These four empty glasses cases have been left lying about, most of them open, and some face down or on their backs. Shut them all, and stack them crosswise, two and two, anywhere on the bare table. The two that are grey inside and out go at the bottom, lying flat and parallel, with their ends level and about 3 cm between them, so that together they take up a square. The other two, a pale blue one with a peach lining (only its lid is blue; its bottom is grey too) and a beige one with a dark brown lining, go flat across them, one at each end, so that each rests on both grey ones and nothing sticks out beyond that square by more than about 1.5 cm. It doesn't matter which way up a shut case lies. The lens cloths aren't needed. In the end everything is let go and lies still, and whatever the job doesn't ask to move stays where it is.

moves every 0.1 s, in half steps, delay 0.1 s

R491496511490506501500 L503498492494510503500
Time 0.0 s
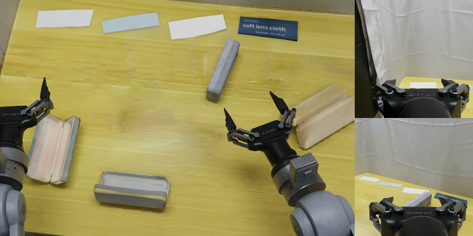C569 R540716341467529590594498535102e595689189 L423706350494523597600501506102e436705187

R483494522480514500500 L504498484485522506500
R474484535475520503500 L513498475479532510500e388464498
R473494541470526503500e486562611 L530504469475540511500e367448504
R475496542470524503500e588532672 L542508466474544513500
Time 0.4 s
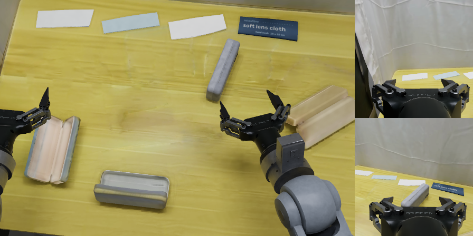C569 R539718345479545587597503522102e590696198 L427708346511536593599505487102e421700187

R476500538472516499500 L544512465472546513500
R484508536470518495500e586494706 L546516463472546513500
R488510541470520495500e532498691 L542520464472544513500e350376552
R487508547468522497500e478506671 L545526461470544513500e354354569
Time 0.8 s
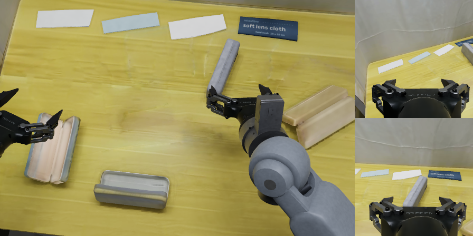C569 R535720351490563577599509505102e602700231 L437711338536555576588507453102e396685193

R485510549466524498500 L537528460470544517500
R488508541472522499500 L541526458470544515500
R488510533478518502500e617312736 L541524460470544513500e447398599
R495512530474518499500e650234770 L534524461472540513500
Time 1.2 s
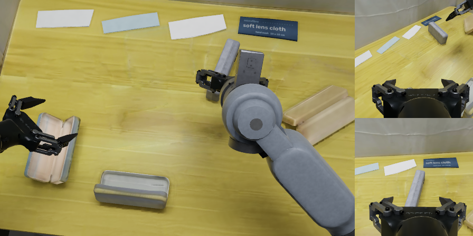C569 R529722358498579562599511489102e596697260 L448715328551572547567501426102e374660210

R542516539471526487500e598244728 L530524467474538513500
R565520553466536484500e526288672 L536524464474540513500
R544510561467534488500e473350622 L538522464472542513500
R517502544479522494500 L540522462470544513500
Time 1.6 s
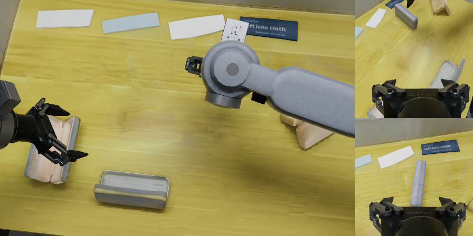C569 R529727362507591541596505473102e609662297 L457720320554583515542489410102e371647231

R506506521486514497500 L538524464470544513500
R504510502492508497500e490468521 L541524460470542513500
R506502505e498462516 L539520460472542513500e554468614
R506498505 L535518457472542513500e561460609
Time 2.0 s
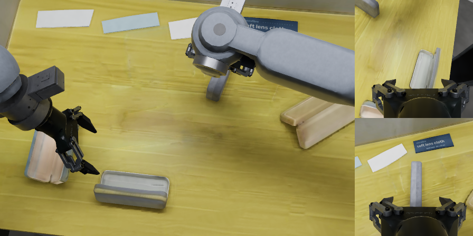C569 R529728365512594532594500465102e605652305 L466725310545587480512471405102e379644255

R506498505 L527518455474540513500
R506500503e503466508 L514516463481528510500
R504500502e503456512 L503510470487518507500e530472541
R508498505 L496504485496508504500e514472522
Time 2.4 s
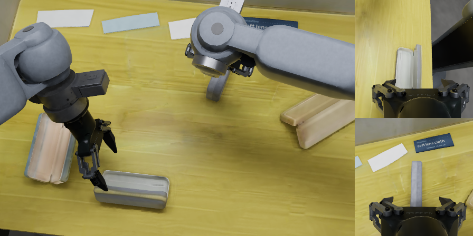C569 R529728365512594532593500464102e605648307 L472727300531584456491456411102e390639272

L496502500
hold
hold
hold
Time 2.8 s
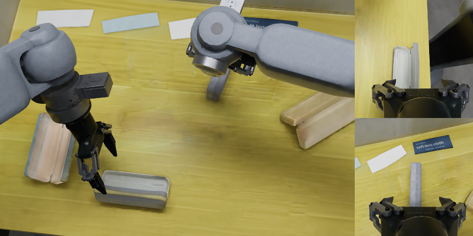C569 R530728365513594532593500464102e605646308 L471728299529584454490455411102e391636274

hold
hold
hold
hold
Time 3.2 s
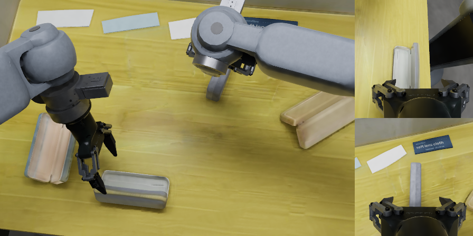C569 R530728365513594532593500464102e605645308 L471728299529584454490455411102e391636274

hold
L508518497
L517534496
L525552491e524506523
L527558493500502500500e529504527
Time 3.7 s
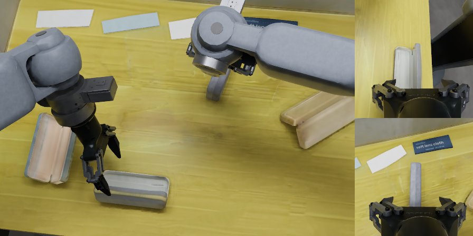C569 R530728365513594532593500464102e605645308 L475734299530584454490455411102e393638275

L519550494
L517540496
L515536496e522498518
L512534497e524492521
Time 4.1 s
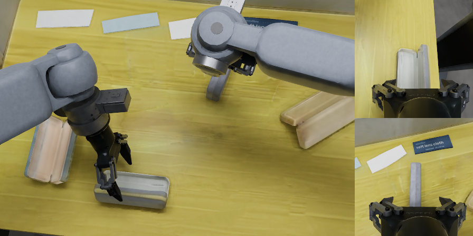C569 R530728365513594532593500464102e605645308 L479742298529584454489456411102e397639279

L506532501
L510532501
L508528499496500502500
L502524498492500501500e528496521
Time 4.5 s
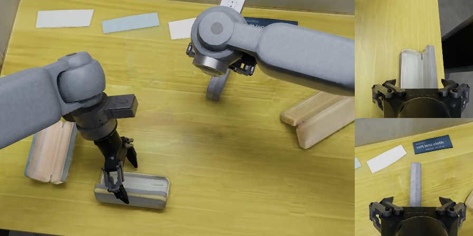C569 R530728365513594532593500464102e605645308 L481748298529584454489455411102e401640282

L497512506492500501485e526486523
L490506515496500504485
L494500517498498502476
L496502516498500500484
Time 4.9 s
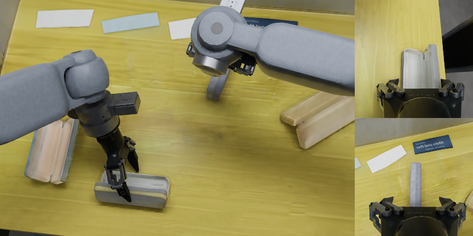C569 R530728365513594532593500464102e605645308 L481750299528582450489451413088e406639285

L498500518498500500470e522482518
L500502522500500502477e526480521
L494508521502500502482
L495512510500500502493
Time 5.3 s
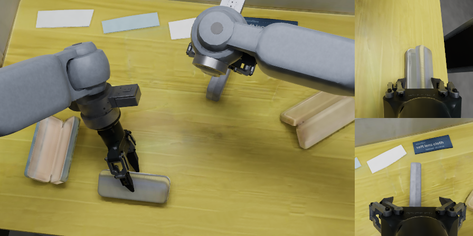C569 R530728365513594532593500464102e605645308 L481750302528581449488450414057e409637288

L496508502
L498504498
L498504496
L498504496
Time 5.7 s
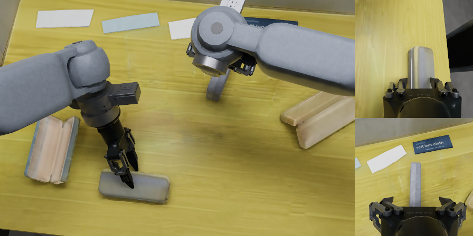C569 R530728365513594532593500464102e605645308 L481751303528582449489450414053e411637289

L498502498e504492502
L500502498e504492502
hold
hold
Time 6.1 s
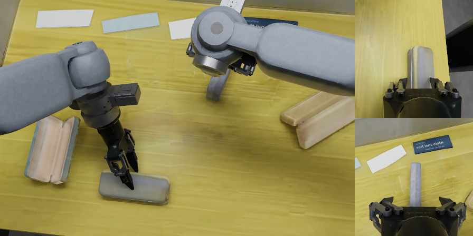C569 R530728365513594532593500464102e605645308 L481751303528581449489450414053e411636289

hold
R503520508500500500488 L499478506
R506540517500500500488 L501456510
R512560517498502500477 L496432518507508495500
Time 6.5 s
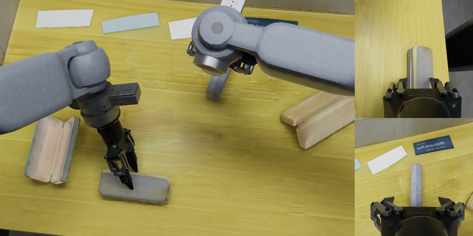C569 R530730367512594533593500464096e605645308 L481749303527582449489450414053e410635289

R510564519498502500484e487504507 L492424517511518491500
R510556517498500498482e487496509 L478446518519532488508e483436494
R510540515500500498490 L468472515526542485507e481444490
R506534515500500500487 L457486511528544485511
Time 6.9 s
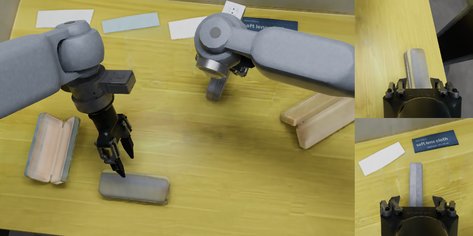C569 R532741371512594532593500463073e603646309 L477738307524585454471461413057e407625287

R505538511500500500491 L457486511526544483507
R505536509500500498489 L460484514526544483511
R503532506498500498493e487502507 L460486514526544485507
R502518504498498500460e491494507 L462486512526546485510
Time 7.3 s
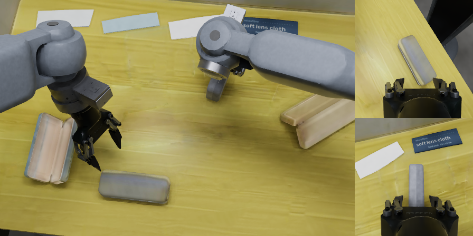C569 R533748374513594532593500463059e601648309 L467736311521591465439484422069e399619282

R502504502500498500463 L462488512526544483507
R508486497505500513474 L460488514526544483511
R515478492510500523486 L460488512526544483507
R515482492513500532486 L462486514526544483510
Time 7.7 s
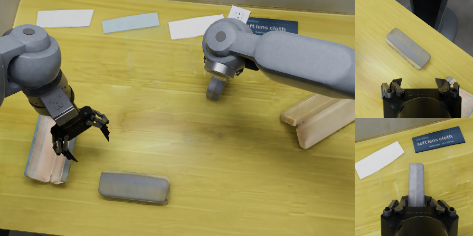C569 R535748374507594534593506463035e605647307 L458734315522595477416506446080e391615274

R501490488514498538486 L462486512526544483507
R499498488514498538490 L464484516526544483511
R499500490514500538490 L466484516526544483507
R497502492514500536490 L468486515524542482510
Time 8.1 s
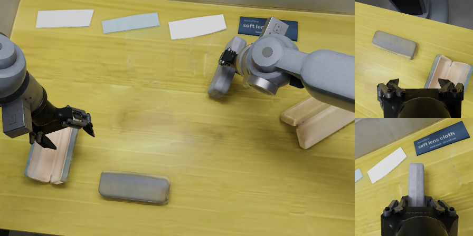C569 R535745374482588544587535465035e620646295 L449732320527596489405524481091e383614265

R497502494512500536490 L470488513522540484507
R492510495509500527508 L462486512519534490506e539394514
R492518497506500519500 L465490506513522493500e520442502
R496514500503500506514 L482494502504508498500
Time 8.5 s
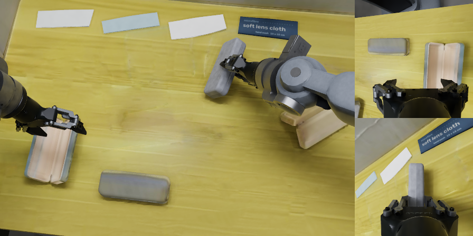C569 R533747374462577552576558470035e628648286 L443730323535594496407535511100e386600264

R506510501498500498514e498512496 L498496502
R506504499498498496527e500508496 Le526470517
R508504497498500496520 Le534460522
R511508495497500494529 L496496500
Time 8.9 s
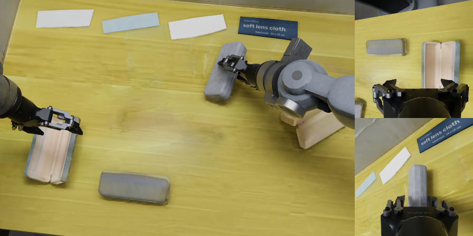C569 R535748374464578551577556469058e628649285 L443730323535593496407536512101e388596266

R509506495497500494520 L496498500
R508504497498498496528 Le532468520
R509506495498498496520 Le543460527
R506504497498498496512 L494498501
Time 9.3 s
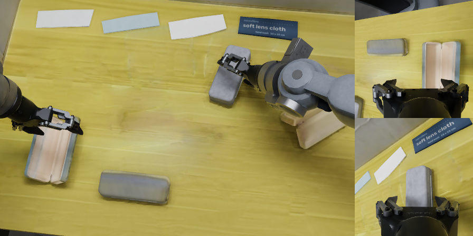C569 R538750373467580550579553468090e628649285 L444730323535593496407536511101e392593268

hold
hold
hold
hold
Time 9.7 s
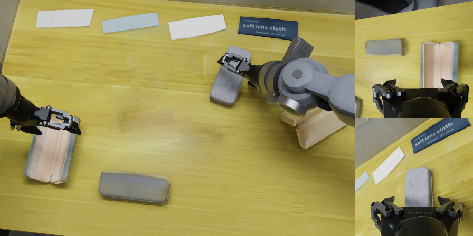C569 R538750373468581550580551468098e628649285 L443730323535594496407535511101e394591269

hold
hold
hold
hold
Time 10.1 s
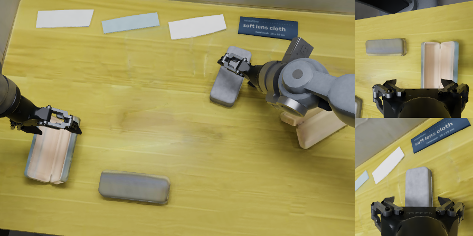C569 R538750373468581549580551469098e627649286 L443730323535594496407535511101e395590269

hold
R494502503497500490500
R485502504492500481500
R477498508491500475500
R485504506489500471500
R487508505489500469500
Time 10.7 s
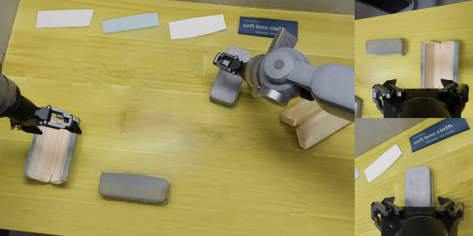C569 R537751373482588544587535465098e621650293 L443730323535594496407535511101e395590269

R490510503489500469500
R492510503487498470500
R496512502487500470500
R506508503493500475495e453512527
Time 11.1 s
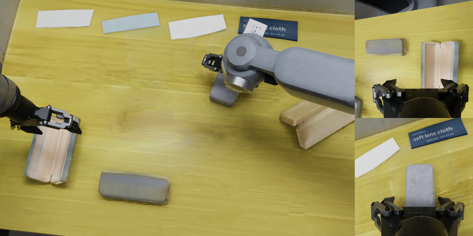C569 R537754373503594535592511464098e610651303 L443730323535594496407535511101e395590269

R506508497494500483495e470510515
R506506497497502494460
R500502500498500498460
R500500500500500500460
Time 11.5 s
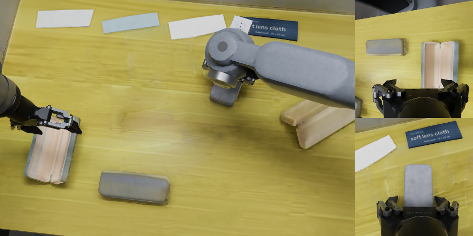C569 R538755373513594532593500463074e603652306 L443730323535594496407535511101e395590269

R498500500500500500460
R496500500500500502460
R498500500500500502460
R498500500500500500460
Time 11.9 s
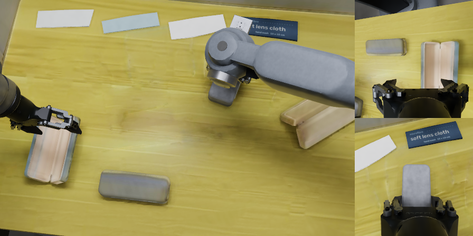C569 R538755373513594532593500463064e603652306 L443730323535594496407535511101e395590269

R500478496
R500456496
R480448484502480502490
R461454470502460502490
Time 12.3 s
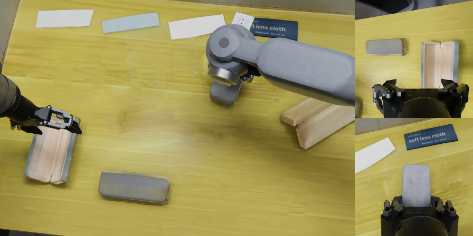C569 R538750372513594532594499465064e605650306 L443730323535594496407535511101e395590269

R447476450500448502490
R438488445500444500490
R436494441500442500490
R434494445500442500490
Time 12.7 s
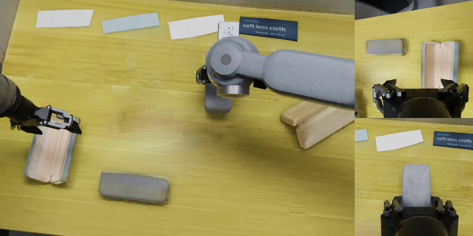C569 R527746363500594535600500501064e608646305 L443730323535594496407535511101e395590269

R438494445500442500490
R436494445500442500490
R436494443498442500490
R436494443498442500490
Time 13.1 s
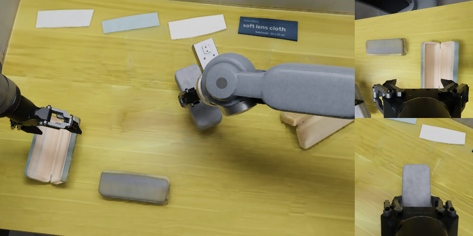C569 R515745352486594531591500543064e608644306 L443730323535594496407535511101e395590269

R434492445500444500490
R434494443500444500490
R434494443500442502490e464456532
R436494443500442500490e449430543
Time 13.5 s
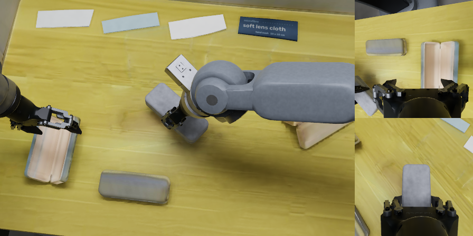C569 R499744339472594520561501579064e603640310 L443730323535594496407535511101e395590269

R439494447502442498490
R439494447500442498490
R447504450500450498490e432450531
R454510459502456498490
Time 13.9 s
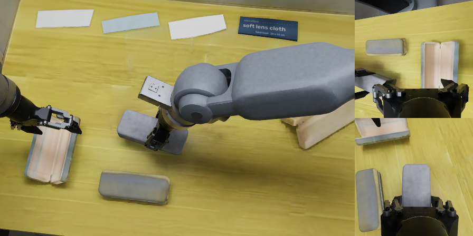C569 R488743328466594509529501596064e593630316 L443730323535594496407535511101e395590269

R475522473500474498490
R491528491500492500490e460484512
R500520500e475482507
R504508502
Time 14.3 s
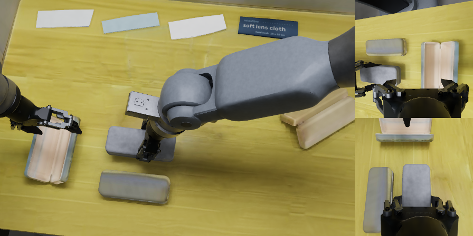C569 R483747322465594504513501599064e584626320 L443730323535594496407535511101e395590269

R499500506
hold
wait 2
R494516501
R490534501500498500490
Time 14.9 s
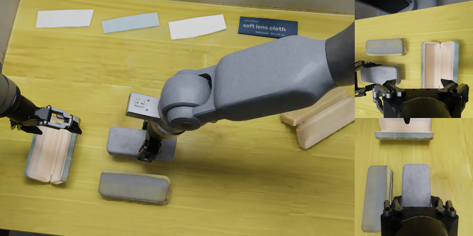C569 R483748323466594504513500599064e582625320 L443730323535594496407535511101e395590269

R494538499e461496510
R500532498e459482510
R504518504
R504510504
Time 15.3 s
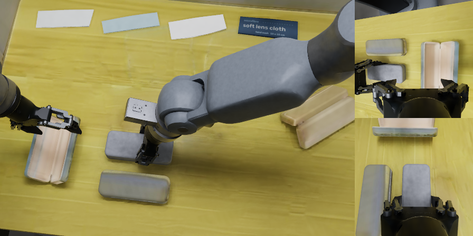C569 R481754323465594503512501599064e576624321 L443730323535594496407535511101e395590269

R500504502502500500519e486488502
R500502498500500500519e486488502
R502500498500498498516
R502502498500500498505
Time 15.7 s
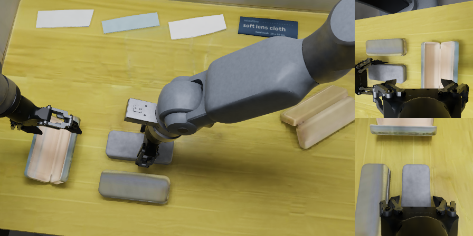C569 R481755323465594504512500599078e574623322 L443730323535594496407535511101e395590269

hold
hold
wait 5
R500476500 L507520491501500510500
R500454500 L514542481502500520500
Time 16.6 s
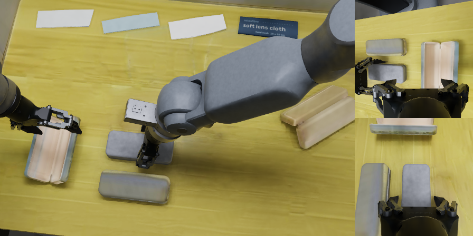C569 R482754323467594504512500599081e575620322 L443731324532595497406532511101e396590271

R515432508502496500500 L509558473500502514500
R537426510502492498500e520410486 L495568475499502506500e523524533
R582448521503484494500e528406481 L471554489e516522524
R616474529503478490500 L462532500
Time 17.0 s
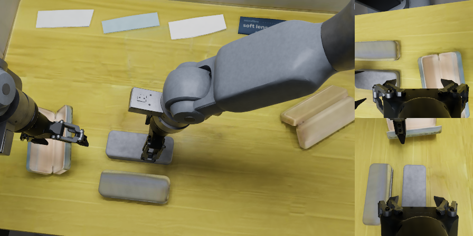C569 R487743324467594503507500600081e578611320 L444742319526596497404526512101e400592275

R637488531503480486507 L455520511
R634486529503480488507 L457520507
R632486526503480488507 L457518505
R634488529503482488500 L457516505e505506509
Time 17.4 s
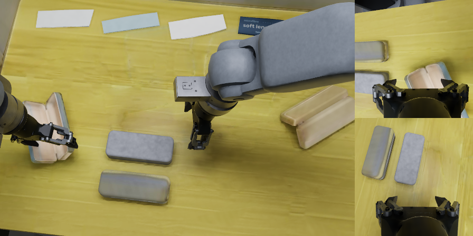C569 R513740330475597500490497599087e588598314 L436746321526597497404526513101e399595276

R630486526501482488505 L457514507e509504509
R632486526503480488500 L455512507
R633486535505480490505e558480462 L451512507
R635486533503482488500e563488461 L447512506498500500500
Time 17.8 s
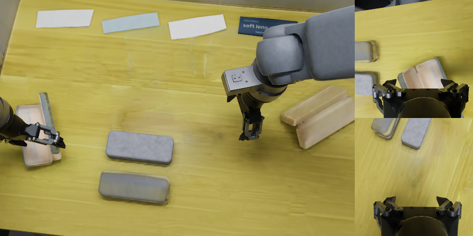C569 R540738334484599498474497596092e597590308 L428748322526597497404526513101e400596277

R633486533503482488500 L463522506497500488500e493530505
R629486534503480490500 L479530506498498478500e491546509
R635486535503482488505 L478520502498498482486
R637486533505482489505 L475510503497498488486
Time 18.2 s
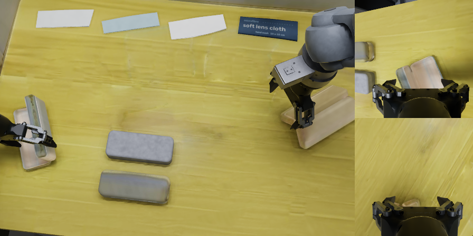C569 R567735340492600498458498591095e606588301 L424751322536593496407536512100e398602278

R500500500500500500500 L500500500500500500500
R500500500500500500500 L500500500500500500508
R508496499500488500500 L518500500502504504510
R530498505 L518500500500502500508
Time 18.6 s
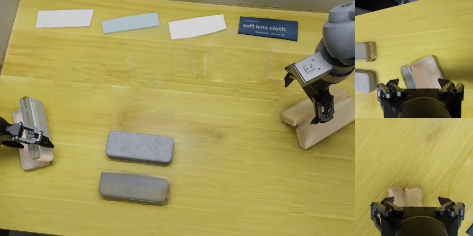C569 R575735341494600499453499588099e607587299 L425751322540591494409541512093e397604278

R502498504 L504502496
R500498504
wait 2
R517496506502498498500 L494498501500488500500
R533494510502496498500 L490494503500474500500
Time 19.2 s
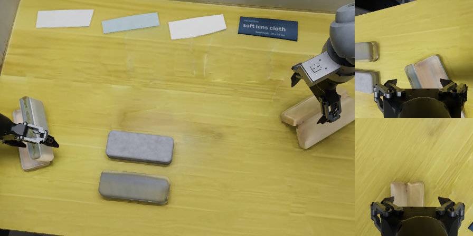C569 R577735342495600499452499588099e608586298 L426751322541591495409541511098e397603278

R547494511500496496500 L489490507500466500500
R553494514500494496500 L491488511500464500500e492482485
R555494516502494496500 L490488515500464500500e495482489
R559494514503496494500 L486490515498464500500
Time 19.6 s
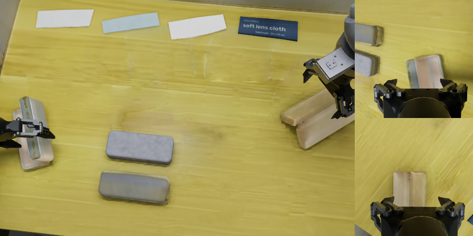C569 R587733345498600500448499585099e610586296 L424749326541591507410541485098e394601274

R547496511 L480494520498476500500
R537496508500498498500e522508486 L469500525500488500500
R522498504e519510488 L475518523502496498500
R504498504 L489534511503498494500
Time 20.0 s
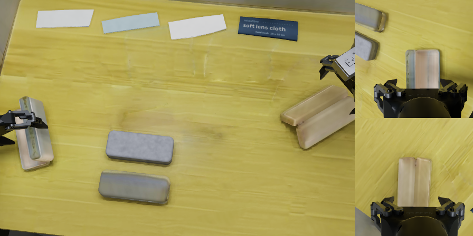C569 R595733346500600500446500584099e613586295 L420748329540591511413542475098e393601273

L492526501501500494489
L486508500502500496489
L485496504502498498479e504498502
L488496499500498498485e508496505
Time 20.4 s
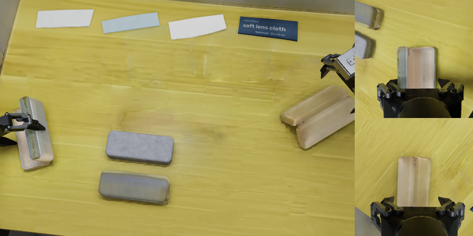C569 R595732347500600500446500584099e614587294 L418752330544589512414545475087e392605273

L482496498500500500473
L476498495500500502479
L481506494500500502483
L489514495500500500492
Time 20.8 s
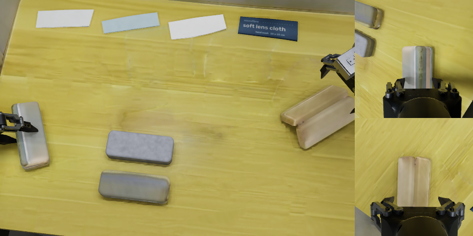C569 R595732347500600500446500584099e614587294 L416751330545589513415546475061e392605274

Re509506495 L492512495
Re509506495 L494510495e507502509
L494510495e509500509
L494508495
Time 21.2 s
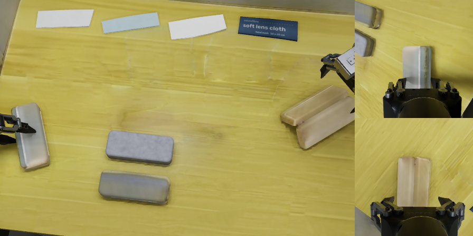C569 R595732347499600500446500584099e615587294 L415751330546588513416548475057e392605274

L494508495
L494508495
L494508495
L494508495
L492498495
L493488493500502504500
L504490496497502508520
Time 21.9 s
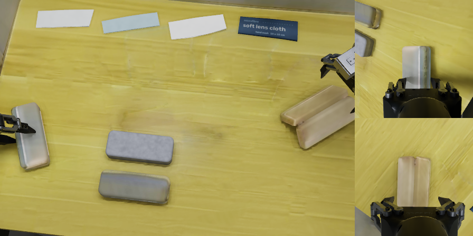C569 R595732347499600500446500584099e615587294 L415751329545588513415547475057e393604274

L524494505497502512521
L537500508497502514535
L539500508497500514524
L528506503493500523515
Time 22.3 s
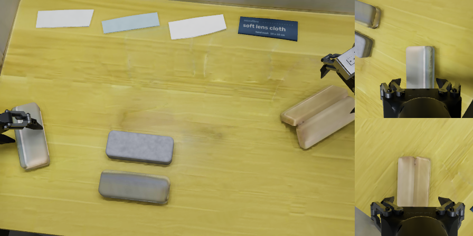C569 R595732347499600500446500584099e615587294 L418750330537592510411538474087e398600277

L516510502491502531500
L508514499488502535500
L496518496488502537500
L489516493491502531500
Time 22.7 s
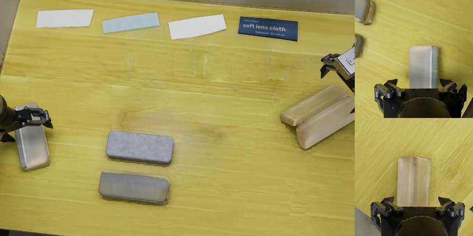C569 R595732347499600500446500584099e615587294 L420753331514599504405515472096e409597284

L483514490493502523500
L487508493497500512460e502508504
L496504496500500502460e488506497
L500502498500500500460
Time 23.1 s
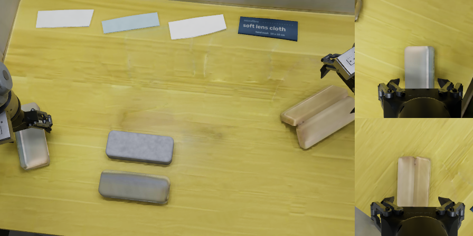C569 R595732347499600500446500584099e615587294 L417755330500600500404500473078e416597288

L502500498500500500460
L502500498500500500460
L500500498500500500460
L500500498498500500460
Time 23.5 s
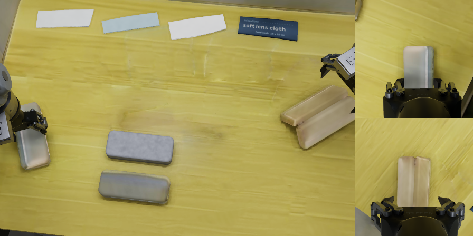C569 R595732347499600500446500584099e615587294 L417755330500600500404501473064e416597288

L502478498
L502456500
L512430501502502500490e485446470
L525418495502504500490e484438462
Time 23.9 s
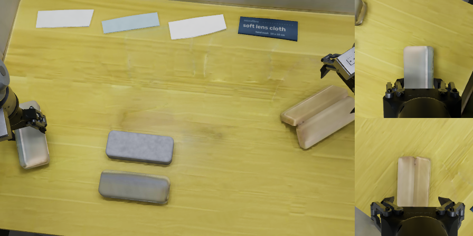C569 R595732347499600500446500584099e615587294 L418749329501600499404500473064e416593286

L568432483500510500490
L597452474500514500490
L622476465498518498490e518478498
L625488463498520500490e510496503
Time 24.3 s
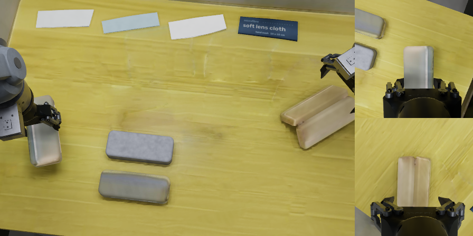C569 R595732347499600500446500584099e615587294 L432737326500600500402500480064e418582282

L635492462500520498490
L635492462500520498490
L629492462498520500490e520518518
L628490466500520500490e508532521
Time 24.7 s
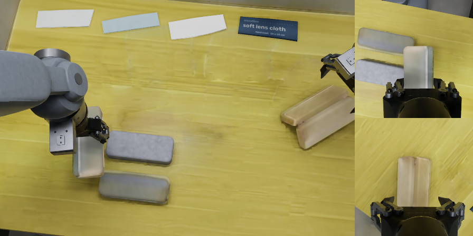C569 R595732347499600500446500584099e615587294 L458735319500600500400500493064e425582285

L635492464500520498490
L633492464500520498490
L607502473500516500490e521550528
L585510479500514500490e499568530
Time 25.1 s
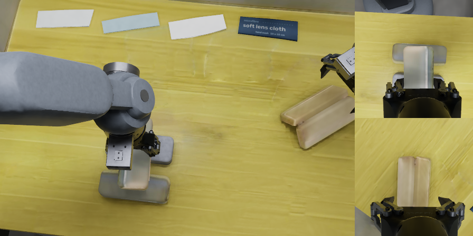C569 R595732347499600500446500584099e615587294 L484734312500600500400500507064e432587290

L551522489498506498490
L522524502
L501516508e479538506
L499506506e476528501
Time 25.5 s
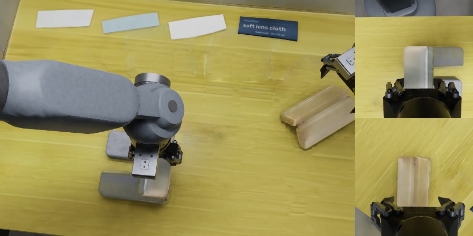C569 R595732347499600500446500584099e615587294 L493738309500600499401500512064e432596294

hold
L502498504
L500498504
L500498504
L500498504
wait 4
L496518502
L492534499502502500490
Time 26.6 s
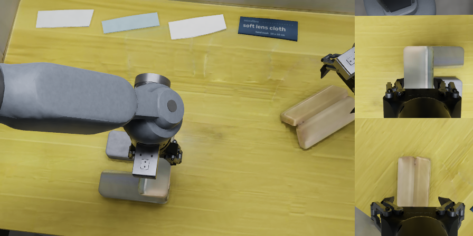C569 R595732347499600500446500584099e615587294 L493739310500600500401500512064e429602294

L493538493e471558505
L499528492e464564502
L505518494
L504510496
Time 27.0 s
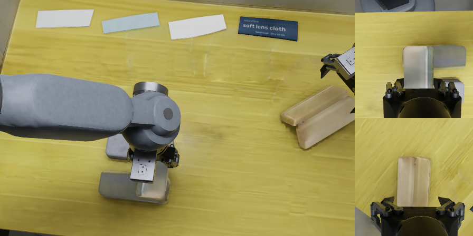C569 R595732347499600500446500584099e615587294 L492745310500600500401500512064e425609295

L502506498498500498518e486520498
L502504496498500500518e486518498
L502502496498500500516
L502502496500500500505
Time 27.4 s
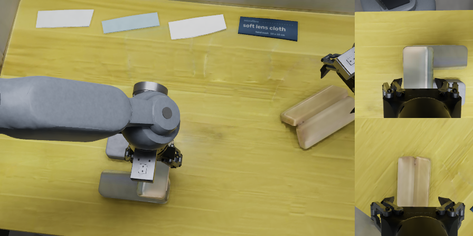C569 R595732347499600500446500584099e615587294 L492745310500600500401500512078e423612295

L500502496
L500502496
L500502496
L500502496
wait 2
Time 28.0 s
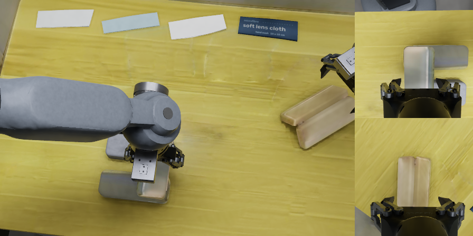C569 R595732347499600500446500584099e615588294 L492745310500600500401500512080e423612295

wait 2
R497522492500504500500 L500476500
R492544483500508500500 L498452502
R488566479498506500500 L482430522498488496500e446480474
R486574482 L460424534494476495500e427484464
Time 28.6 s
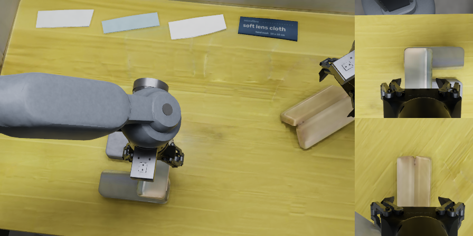C569 R594738346500600501449499586099e614590296 L491739309500600499401500511080e421609293

R491562489 L436444551491458493506
R494546495 L425462564487448491506
R494538499 L408474570487444493508
R494538497e501530512 L410474573489444493505
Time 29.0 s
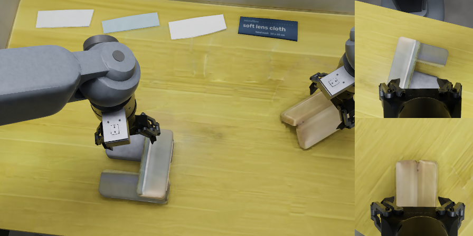C569 R592750343500600500449500586099e613597301 L478729318507599490402505480086e407608286

R496516500500500500482e506516501 L410474569487442493507
R498494500500502500482 L408474569487442495505
R498484504502502500470 L408474569489444495507e463520474
R498488498500500500479 L408474567487444493505e468524476
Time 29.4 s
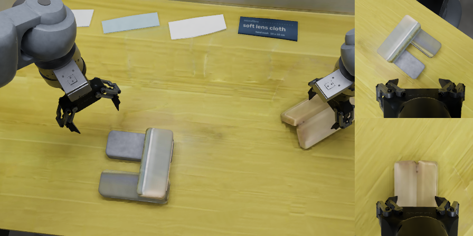C569 R592752344500600500450500587082e613600301 L461724330517597484418505443093e398609280

R497490494500500500468 L414476565487444493506
R499492492498500500476 L416476567489446495500
R499492494498498502466 L440482550492460495500
R497492494500498502477 L460488536496472498500
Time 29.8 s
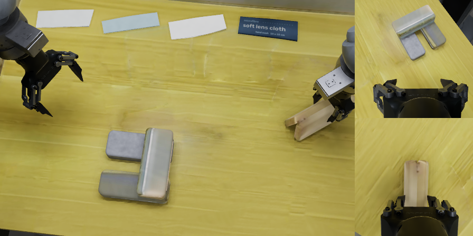C569 R592750344500600500450500587046e613598300 L446720341528594483445501417099e394612277

R498494498500500500474 L484492518498486498500
R496498496500500500484 L493496509
R498498498500500500485 L500498504
R496498498500500500485 Le504492502
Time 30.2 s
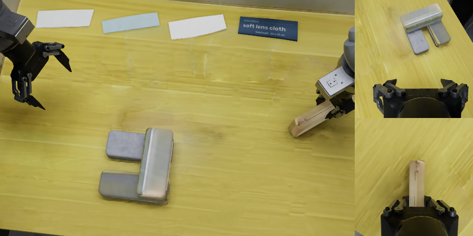C569 R592749344500600501450500587031e614598300 L442719344531594484453500412100e394613277

R498500498500500500485
R491490505487500495490 L498498504
R488480515475500487490 L500498504
R489480531474498483490
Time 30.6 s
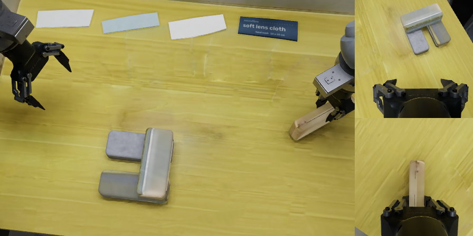C569 R591748342503600493451508587031e610598303 L442719344531594484453500412100e394612277

R495490524470498481490
R500500514468498478490 Le510482505
R500502516468498478490 Le510480505
R503504510468500478490 L496500500
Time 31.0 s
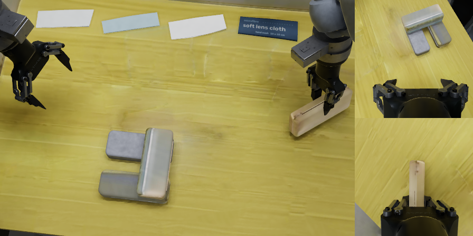C569 R590745343517593469453535581031e594605314 L442718344531594484453501412100e395611277

R503506510470500479490e432584535
R503514506477500485507
R504522504487500491500
R506516505496500496514 Le510482505
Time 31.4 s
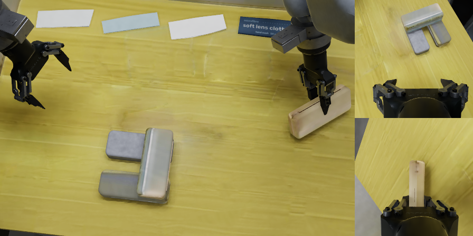C569 R591746343528582451458557571031e582619320 L442719344531594484453500412100e395610278

R497510508502500502514 Le511480505
R495504511506500505529e486490502
R495506511506500503521e481488504
R499502512504498500531
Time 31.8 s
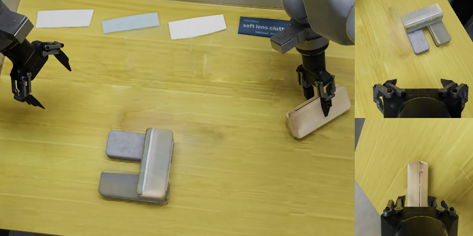C569 R591748345528583452458555572060e579621321 L442718344531594484453501412100e396608278

R493506509504500502521
R493508511506500503531
R491508513506500503521
R493504507504500502513 Le508486505
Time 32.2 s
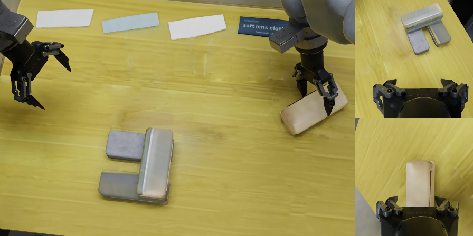C569 R590750347527585455457552574090e578620321 L442719344531594484453500412100e397608278

R498500504 Le508488503
hold
Re490498501
Re490500503
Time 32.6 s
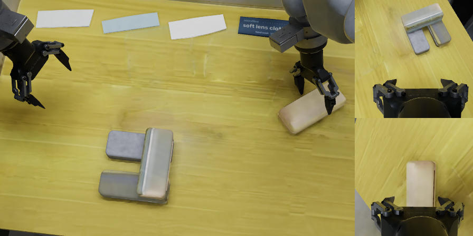C569 R589750348526586456457551574098e578620321 L442718344531594484453501412100e397607279

hold
hold
hold
hold
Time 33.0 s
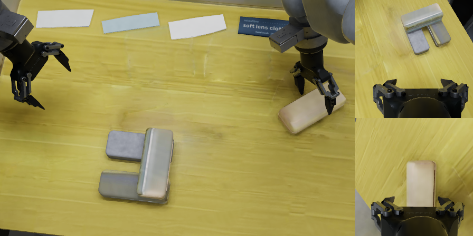C569 R589750348526586456457551574098e577620321 L442719344531594484453500412100e397607279

hold
hold
hold
R503500494510500505500
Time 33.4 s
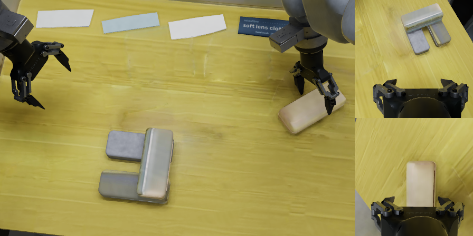C569 R589750348526586456457551574098e578618321 L442718344531594484453500412100e397606279

R505500487519500510500
R510502481523502515500
R504508482524502517500
R502510486526502517500
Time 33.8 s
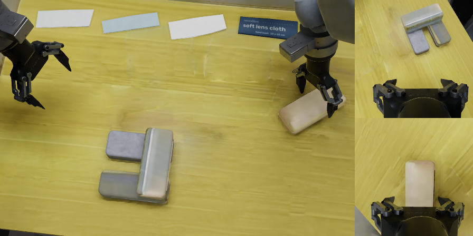C569 R590751348518594470453535581098e585609318 L442718344531594484453500412100e397606279

R499510488528500517500
R499510490528500517500
R495512491526502517500e573482460
R494510497521502514500e556496468
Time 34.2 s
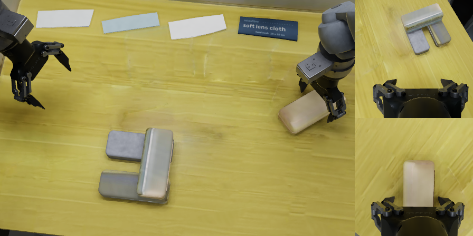C569 R589754348506599492450510586098e597601312 L442718344531594484453500412100e397606279

R488506503515502512500
R493502505508500505460
R502500500502500500460
R504500500500500500460
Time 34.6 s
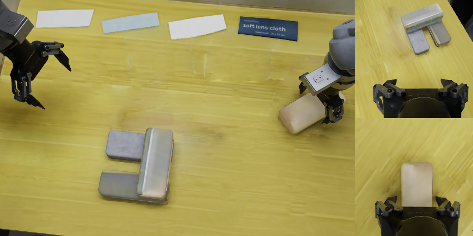C569 R588755348500600500450499587078e604601308 L442718344531594484453500412100e397606279

R502500500500500500460
R502500500500500500460
R504500500500500498460
R502500500500500498460
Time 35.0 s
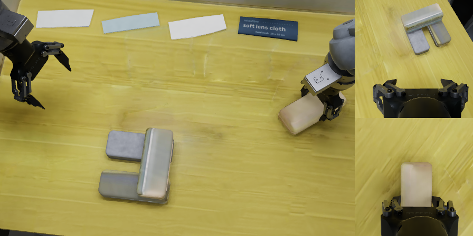C569 R588755348500600500450499587068e604600307 L442718344531594484453500412100e397606279

R502478500
R500456500
R488428501
R480412496500496502490
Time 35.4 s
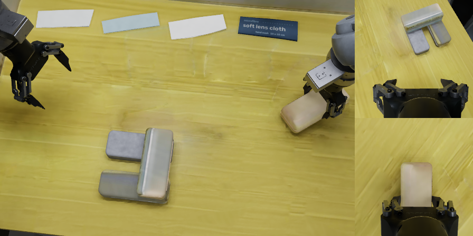C569 R588749348501600500450500587068e605596305 L442718344531594484453500412100e397606279

R455412489500490502490e514444463
R437422483502486500490e505452470
R402446473502480502490
R387466468500476502490
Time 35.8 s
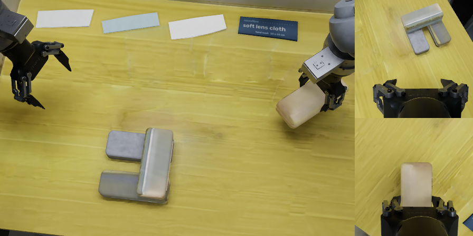C569 R577732345500600501443500582068e604585300 L442718344531594484453500412100e397606279

R374484460498472502490
R370494460500470500490
R366500457500470500490e446508534
R366502453498470500490e444516534
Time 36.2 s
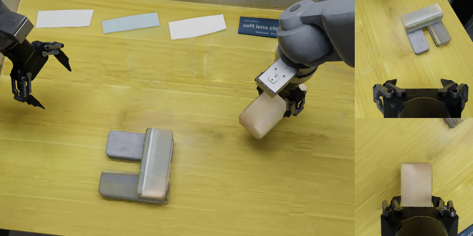C569 R555730339500600501429500571068e595582304 L442718344531594484453500412100e397606279

R366502455498470502490
R366502455500470502490
R370500456500470500490
R368500456500470500490
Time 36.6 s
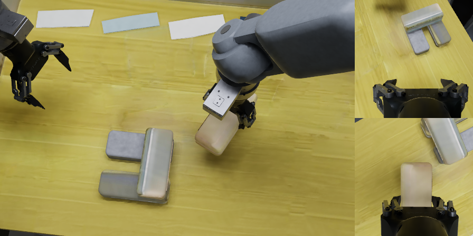C569 R525730329500600500415500552068e579586311 L442718344531594484453500412100e397606279

R368500460500470500490e428538530
R367500463500472500490e436552529
R363502463500474504490
R363500463500472504490
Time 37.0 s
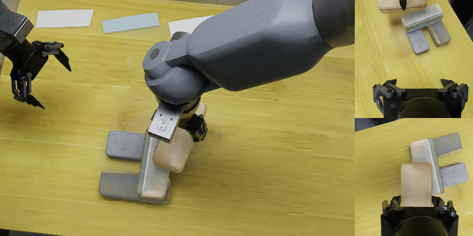C569 R503730322501600500407501536068e565591316 L442718344531594484453500412100e397606279

R367500463500470502490e422560518
R365500465500472500490e428576516
R393520470498482502490
R424538480500486504490
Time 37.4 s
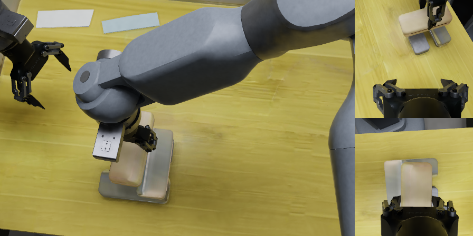C569 R475731314500600500401500515068e549603319 L442718344531594484453500412100e397606279

R467542492e489570511
R485534494e509568513
R492518497
R494506499
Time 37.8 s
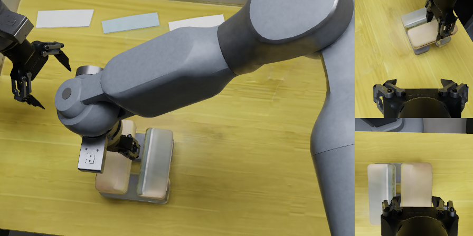C569 R471738313500600500401500511068e545613321 L442718344531594484453500412100e397606279

R496498504
R496498504
hold
hold
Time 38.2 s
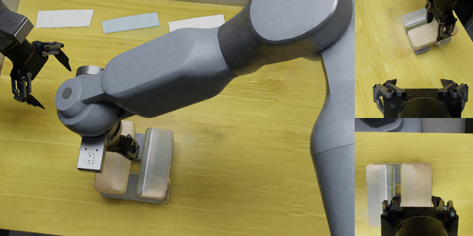C569 R471738313500600500401500512068e545614321 L442718344531594484453500412100e397606279

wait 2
R500518498
R500536496
R504538496e511558505
R504530498e519562506
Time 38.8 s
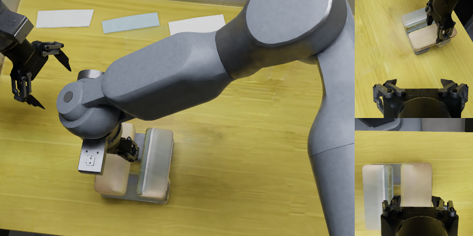C569 R471742313500600501401500512068e545617321 L442718344531594484453500412100e397606279

R498518496
R498510498
R498504500500500500518e510524501
R498502500500500500518e510522501
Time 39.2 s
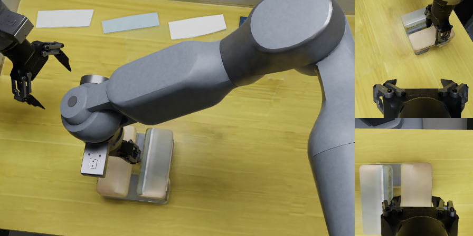C569 R471745313500600500401500512069e547625322 L442718344531594484453500412100e397606279

R498500498498500500516
R500500500500500500506
hold
hold
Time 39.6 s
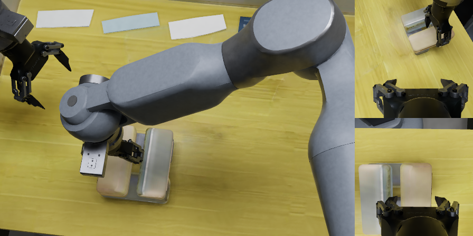C569 R471745313500600500401500512085e548627322 L442718344531594484453500412100e397606279

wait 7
R502476504
R503454510
R502426522e534482504
R507412527e542478505
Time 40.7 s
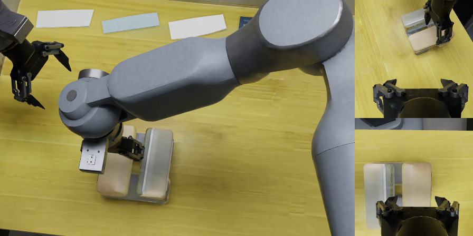C569 R472740314501600500401501512086e551624322 L442718344531594484453500412100e397606279

R525412549500500502508
R544418573500500502508
R553430584502502502512
R552438578502502502508
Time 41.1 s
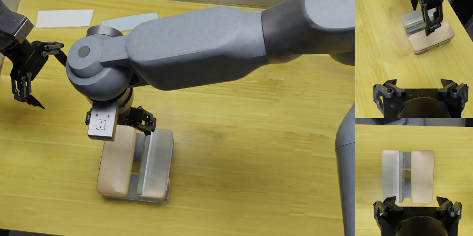C569 R479724324500600500401500511093e561617323 L442718344531594484453500412100e397606279

R536456556500502500507
R522470541
R508486519
R503494510e500486498
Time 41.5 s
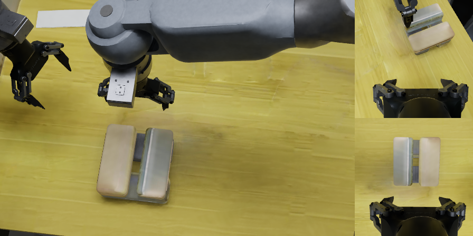C569 R486716334500600500401500511101e569613322 L442718344531594484453500412100e397606279

R498496504e496488498
R499496506
R500498504
R500498504
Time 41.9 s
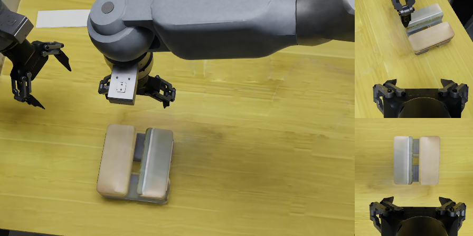C569 R486716334500600500401500512101e569611322 L442718344531594484453500412100e397606279

hold
hold
hold
hold
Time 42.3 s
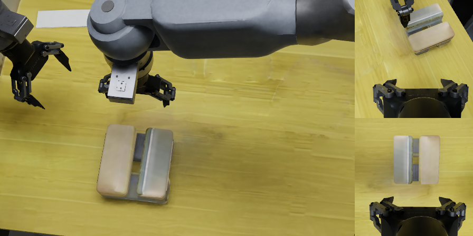C569 R486716335500600500401500512101e569611322 L442718344531594484453500412100e397606279

hold
hold
hold
hold
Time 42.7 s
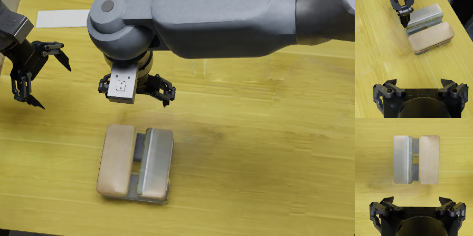C569 R486715335500600500401500512101e569611322 L442718344531594484453500412100e397606279

hold
hold
hold
hold
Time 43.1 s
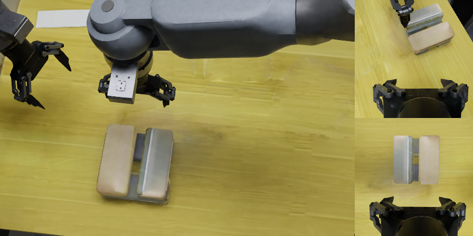C569 R486715335500600500401500512101e569611322 L442718344531594484453500412100e397606279

done
